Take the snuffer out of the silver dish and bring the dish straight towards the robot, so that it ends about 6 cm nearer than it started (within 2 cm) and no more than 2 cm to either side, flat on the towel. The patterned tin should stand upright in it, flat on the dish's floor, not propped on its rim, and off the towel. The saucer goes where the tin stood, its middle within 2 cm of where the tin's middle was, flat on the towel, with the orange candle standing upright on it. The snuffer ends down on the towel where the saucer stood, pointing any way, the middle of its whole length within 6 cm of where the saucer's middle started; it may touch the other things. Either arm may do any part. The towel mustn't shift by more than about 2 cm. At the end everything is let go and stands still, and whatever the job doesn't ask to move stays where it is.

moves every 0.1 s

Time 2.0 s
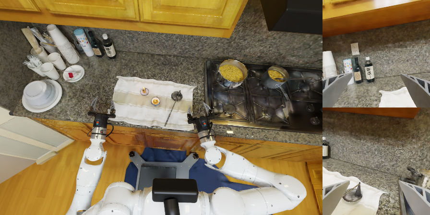C565 R557711352483503599597484517078e634687239 L425707358509482598598517494078e412720205

R492503502496499499500 L504502502496501500500
R483507503492499499500 L508505504492502501500
R462509506485496498500 L518507508484504502500
R447515509478495497500 L525512511477505502500
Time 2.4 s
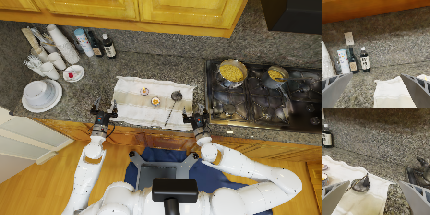C565 R548718354481523596596485522078e631688249 L429712360512502599598516487078e408715209

R438513511476494497500 L530508512475506503500
R438515512475494496500 L530508514474506503500
R438515514474495496500 L530507515474506504500
R439515515474496496500 L529510514474506504500
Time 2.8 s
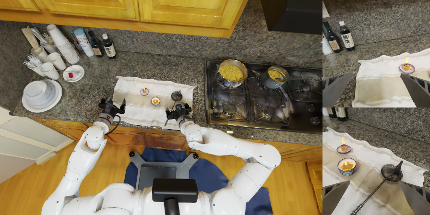C565 R523727358477559577593491535078e616686275 L443718365520540589595512473078e398698226

R441515515475496496500 L534510511479508503500
R467507512487498498500 L511509509484503503500
R469508512486498498500 L502518508479500505500
R470511508485498498500 L512519512474503506500e536417557
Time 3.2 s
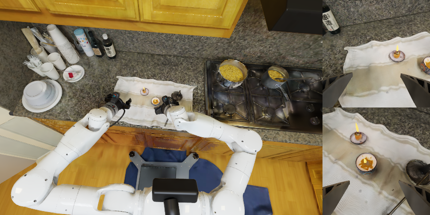C565 R506732361476578558591498541078e599682289 L450723368523566572593506465078e399655245

R471505508489499499500 L529514515474506503500
R489503506495500499500 L519506515482504503500
R497499503 L510504511489502502500
L503502505495500501500
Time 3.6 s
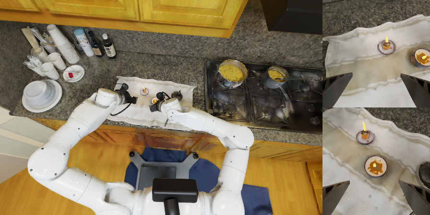C565 R501733363476582552591500542078e591680292 L458726372524582553591500459078e412641262

L501500502
hold
hold
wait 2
R499507505
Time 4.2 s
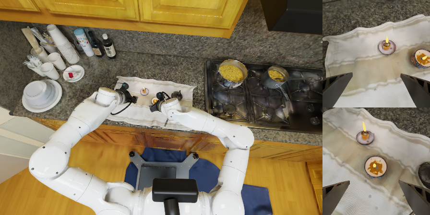C565 R501733364476582552591500542078e590680293 L458726372523582552591500459078e413641263

R497513509
R494526515
R491533520
R492534520
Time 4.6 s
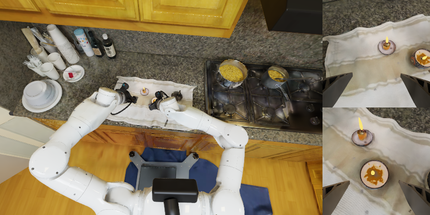C565 R499743370476582553591500542078e587684294 L458726372523582552591500459078e413641263

R492529518e484505504
R495521511e490500503
R499513506
R499505503500500500473
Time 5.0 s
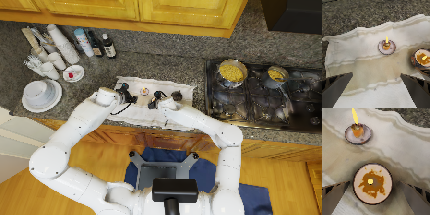C565 R497750375476582552591500542073e583685295 L458726372523582552591500459078e413641263

R499503500500500500473
R499502499500500500484
R500502499500500500491
R499502499500500500491
R499502499500500500491
R501493499 L506506506
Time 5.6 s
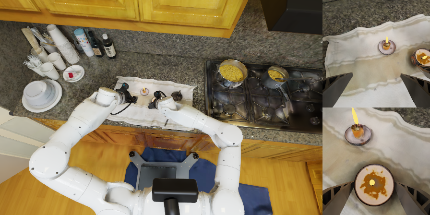C565 R497750375476582552591500542060e584685295 L458726372523582552591500459078e414641264

R502484499 L513511512
R517471496 L525521524
R531463494 L534528533
R530471495 L528526527
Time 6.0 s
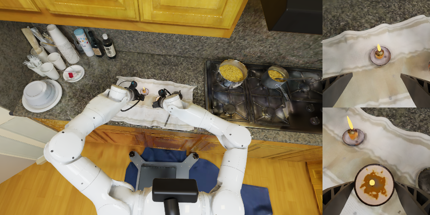C565 R506740372477582552591500541060e590681293 L469735381523582552591500459078e422642275

R520480495e520482492 L517517519
R509490496e510486496 L507506512
R504495501 L503501505
L499498502
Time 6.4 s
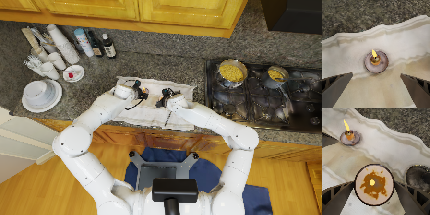C565 R509737371476582552591500542060e595677291 L473738385523582552591500459078e426644281

hold
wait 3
R509498498 L502508507
R519496496 L504517514
R542495493 L508529520
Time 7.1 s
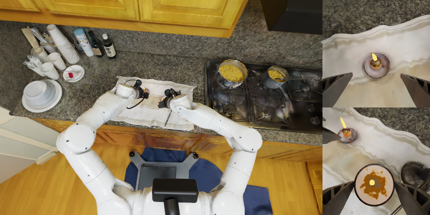C565 R515737370476582552591500542060e600677288 L474743389523582553591500459078e429647284

R558494489 L510533525
R569497487500503500490e550492463 L507527518
R569499485500505500490e546492459 L503518509
R570504484500506500490 L501507504500500499472
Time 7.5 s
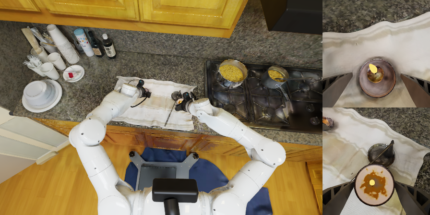C565 R542736364478582553593500538060e618675273 L476752395523582552591500459073e434653290

R570508483500506500490 L502503501500501499472
R567509483500506500490 L500495500500501500484
R565510483499506500490 L500491500500500500491
R548507487499504500490 L500487500500500500491
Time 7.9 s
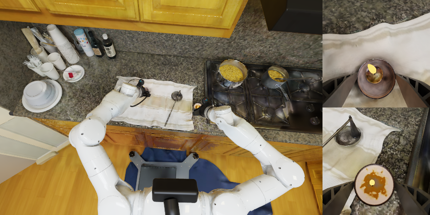C565 R568739358483582555595500530060e629677255 L476750395524582552591500459060e434653290

R532504492500503500490e510496476 L501487500500500500491
R513502495e504495489 L501492500
R505500498 L501497499
hold
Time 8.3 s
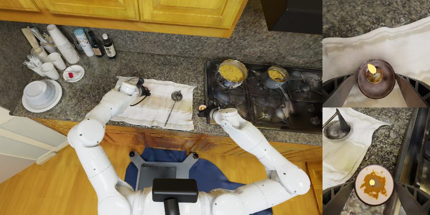C565 R574740356484582555596500528060e632676250 L477747395524582552591500459060e434651289

hold
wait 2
L503500497
L505500495
L512499488
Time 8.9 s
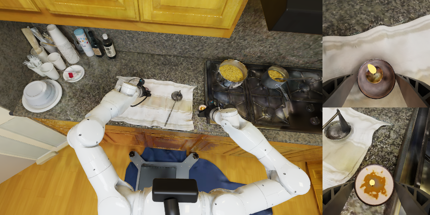C565 R574740356484582555596500529060e632676250 L478747393523582552591500459060e434651289

L518498482
L525499475
L527499472
L529499470
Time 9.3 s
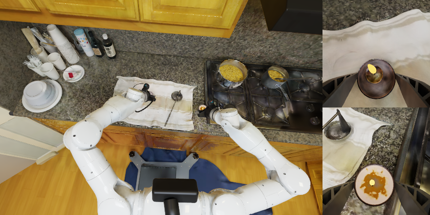C565 R574740356484582555596500528060e632676250 L486747384523582553591500460060e433647286

L529499471
L526502473
L523503476
L515508485
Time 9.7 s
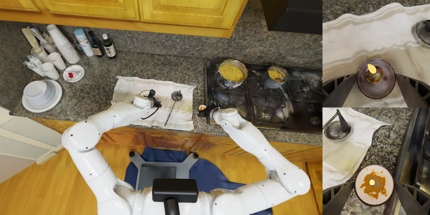C565 R574740356484582555596500528060e632676250 L495748374523582553591500459060e433645285

L508512494
L501513498
L500511498
L500506500500500500514
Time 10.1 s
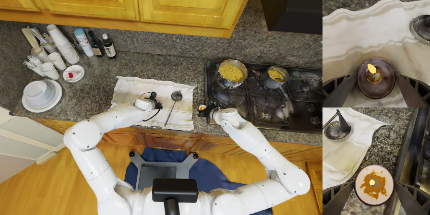C565 R574740356484582555596500528060e632676250 L496751373524582552591500459062e433646286

L500504499500500500508
L500502500
L499503499
L499502499
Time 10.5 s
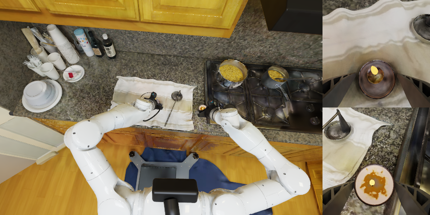C565 R574740356484582555596500528060e632676250 L496752373524582553591500459068e433646286

L500502499
L500502500
hold
L499492498
L498482495
L493465483
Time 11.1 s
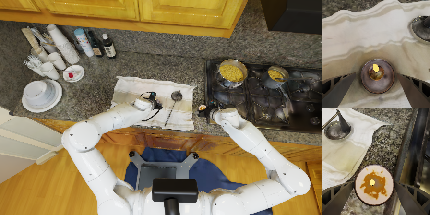C565 R574740356484582555596500528060e632676250 L495747371524582552591500459068e432644284

L490456471
L518464471500501500485
L547479474500501500485
L567491481500502500476
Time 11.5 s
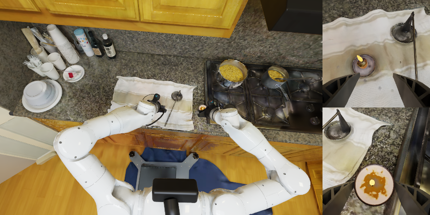C565 R574740356484582555596500528060e632676250 L504736360523582552591500460051e433637279

L570496489501502500483
L554500494500501500485
L535500496500501500493e520506513
L515499500e506506507
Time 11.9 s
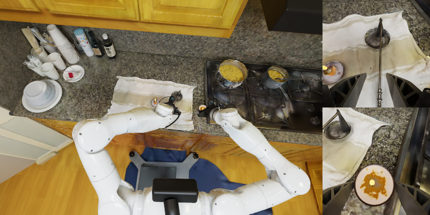C565 R574740356484582555596500528060e632676250 L523736357524582552591500458032e445636285

L507500500
L501499501
hold
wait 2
L504507506
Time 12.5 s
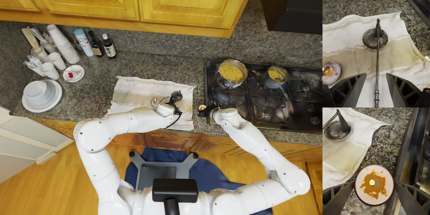C565 R574740356484582555596500528060e632676250 L524736358524582552591500458032e446638286

L506515512
L508524517
L508528522
L505523516500499500488
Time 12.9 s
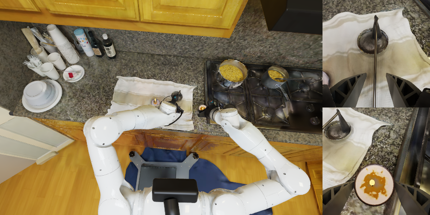C565 R574740356484582555596500528060e632676250 L527745364524582552591500458030e451643291

L501516509500499500488
L500508503500499500473
L500504500500500500479
L500500500500500500492
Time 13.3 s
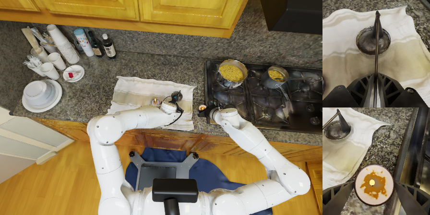C565 R574740356484582555596500528060e632676250 L528747365524582553591500459005e453645292

hold
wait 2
L500493500
L500487500
L500472501
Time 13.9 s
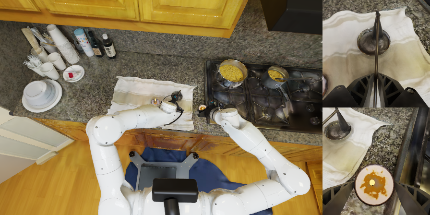C565 R574740356484582555596500528060e632676250 L527744365523582552591500459005e452643291

L500462501
L501465502
L502475502
L500488501e495500499
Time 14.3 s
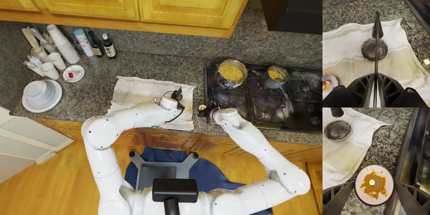C565 R574740356484582555596500528060e632676250 L527733365523582552591500459005e451639288

L500494502e495503501
hold
hold
hold
L493494504500503500496
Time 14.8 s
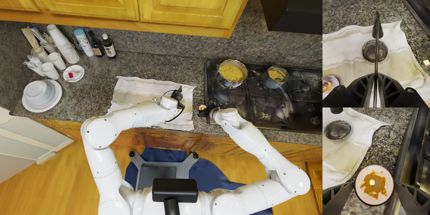C565 R574740356484582555596500528060e632676250 L527732365524582552591500458005e448639288

L486488509500506500496
L465483522500511500496
L449483530500516500496
L435491538500516500496
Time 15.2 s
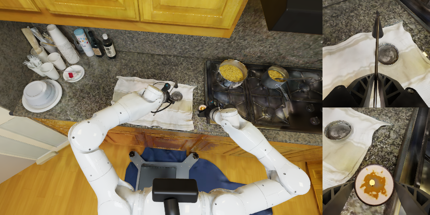C565 R574740356484582555596500528060e632676250 L513727374534582546580501440005e438642286

L436499537500517499496
L434508537499516499496
L433511537500516500496
L444523532500511500496
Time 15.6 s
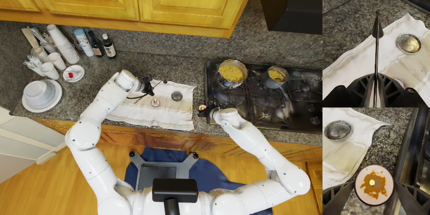C565 R574740356484582555596500528060e632676250 L490730388546581536562500422005e433651288

L454534526500506501496
L471541516500504500496
L478541512500503500496
L489530506
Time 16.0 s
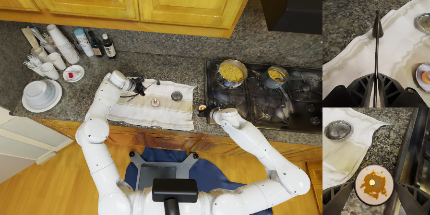C565 R574740356484582555596500528060e632676250 L479745395548582533557500418005e436661293

L495518503
L499506502500500500518
L500504500500500500518
L500501499500500500513
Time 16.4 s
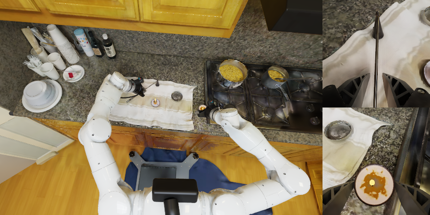C565 R574740356484582555596500528060e632676250 L478748395547582533557500418021e437664295

hold
hold
hold
L500491500
L500483500
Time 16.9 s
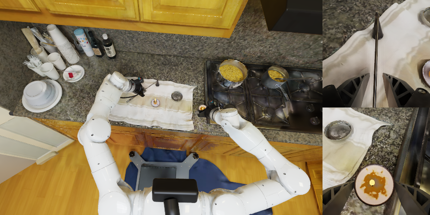C565 R574740356484582555596500528060e632676250 L478746395547582533557500418021e437662294

L506463498
L511450495
L534462489501490500500
L550484482500481500500
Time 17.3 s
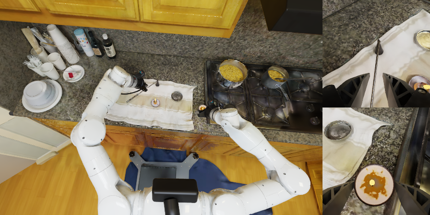C565 R574740356484582555596500528060e632676250 L484731395543581540567501426021e435653290

L544500476498490500500
L546503476499491500500
L550506479500482500500
L568508469499483499500
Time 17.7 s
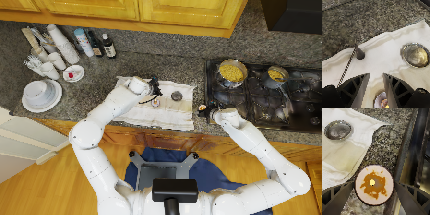C565 R574740356484582555596500528060e632676250 L503732386533581548582500443021e436649289

L565508471499484500500
L547506478499489500500
L529505486499493500500
L511502495500496500500
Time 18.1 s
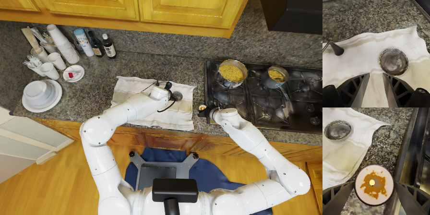C565 R574740356484582555596500528060e632676250 L519734379525582552590500456021e444647292

L506501497
hold
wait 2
L503507505
L505513510
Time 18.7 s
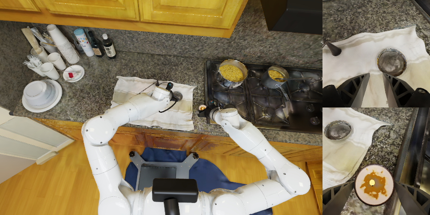C565 R574740356484582555596500528060e632676250 L521736380525582552590500456021e446649293

L508524518
L509531524
L508532521
L505528519
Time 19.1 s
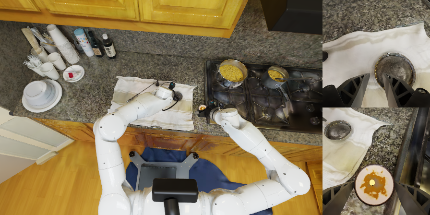C565 R574740356484582555596500528060e632676250 L525747387526582552590500456021e454656297

L502520512
L500515505
L500507502500500500478e507498500
L500503500500500500478e506495500
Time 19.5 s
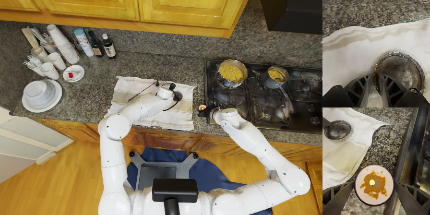C565 R574740356484582555596500528060e632676250 L526752389526582551590499456006e457659299

L498498502501500501491
L498499501
hold
hold
L500496499
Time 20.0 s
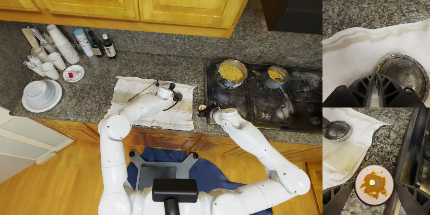C565 R574740356484582555596500528060e632676250 L525752389525582552590500456002e457658298

L500492497
L500490497
L500490497
L500494498
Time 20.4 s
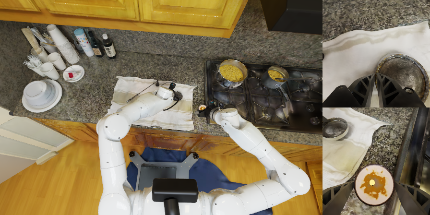C565 R574740356484582555596500528060e632676250 L525749388525582552590500456002e456656298

L500497499
hold
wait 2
L500499493
L500499486
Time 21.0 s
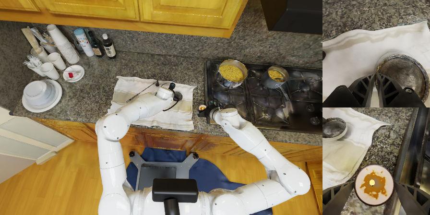C565 R574740356484582555596500528060e632676250 L524748387525582552590500457002e455655297

L501499477
L501499470
L501503474
L502506481
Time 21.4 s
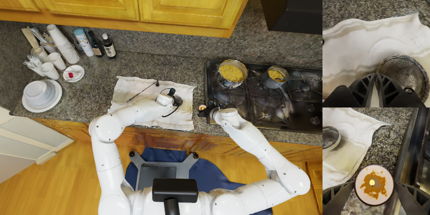C565 R574740356484582555596500528060e632676250 L524749377525582552590500457002e451652295

L500508490
L500509496
L499507499500500500514
L499506499499500500510
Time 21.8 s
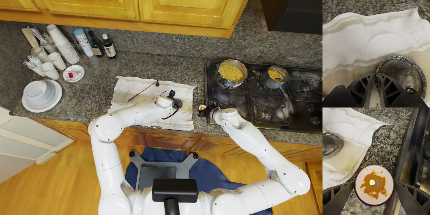C565 R574740356484582555596500528060e632676250 L524751375525582552590500456008e450653295

L500503499499500500507
L499502500
hold
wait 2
L500493499
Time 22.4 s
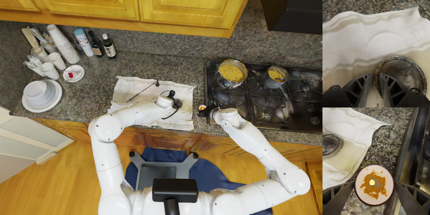C565 R574740356484582555596500528060e632676250 L524751375525582551590500456012e450652295

L500485499
L496470491501500500506
L491462480501500500506
L477458476501501500520
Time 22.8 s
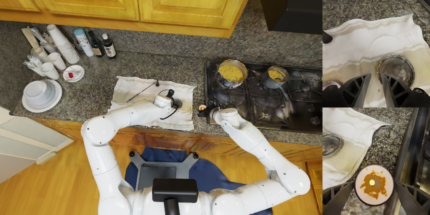C565 R574740356484582555596500528060e631676250 L521740370525582551590500457021e444646290

L465459476500501500518
R493501502 L450467487500500500529
R485501504e494491512 L443475495501500500521
R469501507e488488525 L440481499501499500528
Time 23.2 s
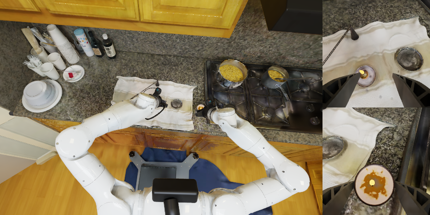C565 R569740357484582555596500528060e630675253 L500728366525582552590500456057e427641278

R460501510 L445481499500500500519
R464501508 L461486500500500500516
R476501506 L474490501500499500508
R490501504 L489495500
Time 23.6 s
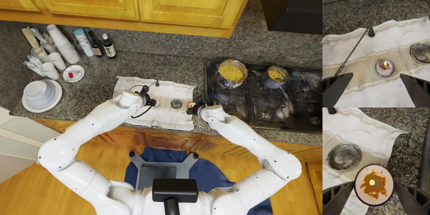C565 R557740360484582555596500529060e625672263 L486723366525582551590500456077e417643271

R497501501 L496497501
hold
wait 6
R492500504
R485500507
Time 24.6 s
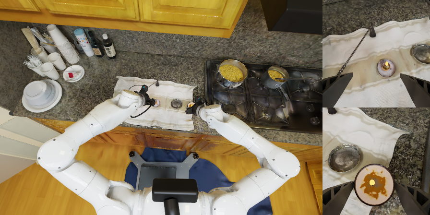C565 R555740361484582555596500528060e623672266 L485723366525582552590500457077e417643270

R468499514499500500490
R456499519
R450501521499499499490
R453504521498499499490
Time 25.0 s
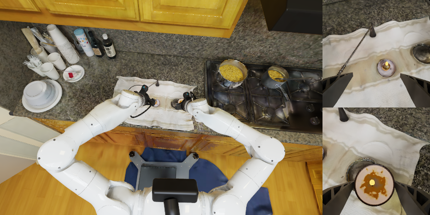C565 R539741369484583553596500529060e612671278 L485723366525582552590500457077e417643270

R470514515
R487522508
R498522501
R498515499
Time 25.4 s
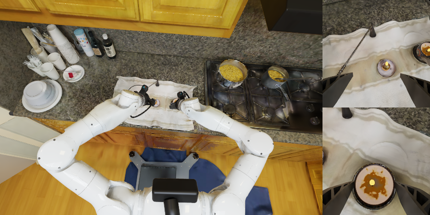C565 R533748372484584553596500528060e606673284 L485723366525582552590500457077e417643270

R499506500500500500514
R499504499500500500513
R499502500500500500510
R499502499
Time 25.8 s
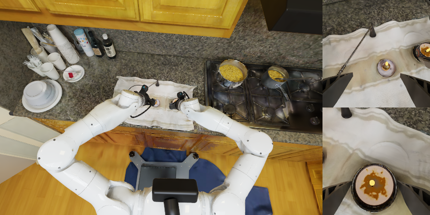C565 R533748372484583553596500528072e606674284 L485723366525582552590500457077e417643270

R499502499
R500502499
hold
R501494495
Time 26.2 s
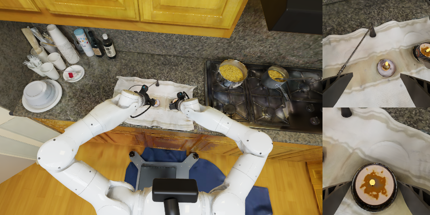C565 R533749371485584553596500528072e606673283 L485723366525582552590500457077e417643270

R502487491
R509470485500500500506
R514457479501500500506
R524452481
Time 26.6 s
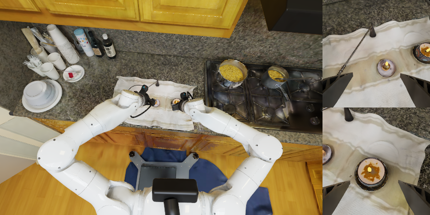C565 R538737364485584552596500528077e612669278 L485723366525582552590500457077e417643270

R530457482
R526469489
R516479494
R507491497
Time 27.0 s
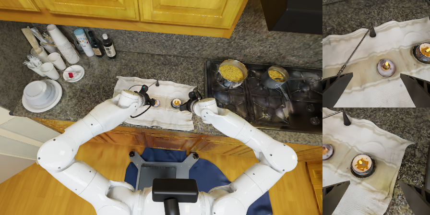C565 R547727360485584552596500528077e618665270 L485723366525582552590500457077e417643270

R502494500
R499498500
R499498500
R499497500
R499497500
R500498500
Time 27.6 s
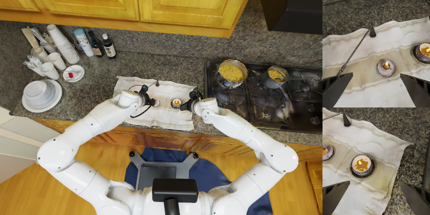C565 R547726360485584553596500528077e619665270 L485723366525582552590500457077e417643270

hold
hold
hold
hold
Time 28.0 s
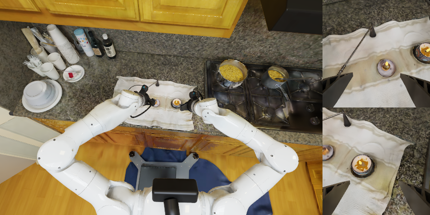C565 R547726360485584553596500528077e619665270 L485723366525582552590500457077e417643270

hold
hold
hold
hold
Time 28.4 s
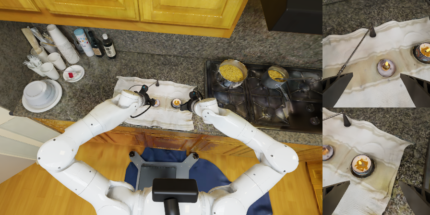C565 R547726360485583553596500528077e619665270 L485723366525582552590500457077e417643270

hold
hold
hold
hold
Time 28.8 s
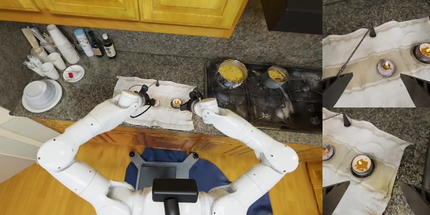C565 R547726360485583553596500528077e619665270 L485723366525582552590500457077e417643270

done
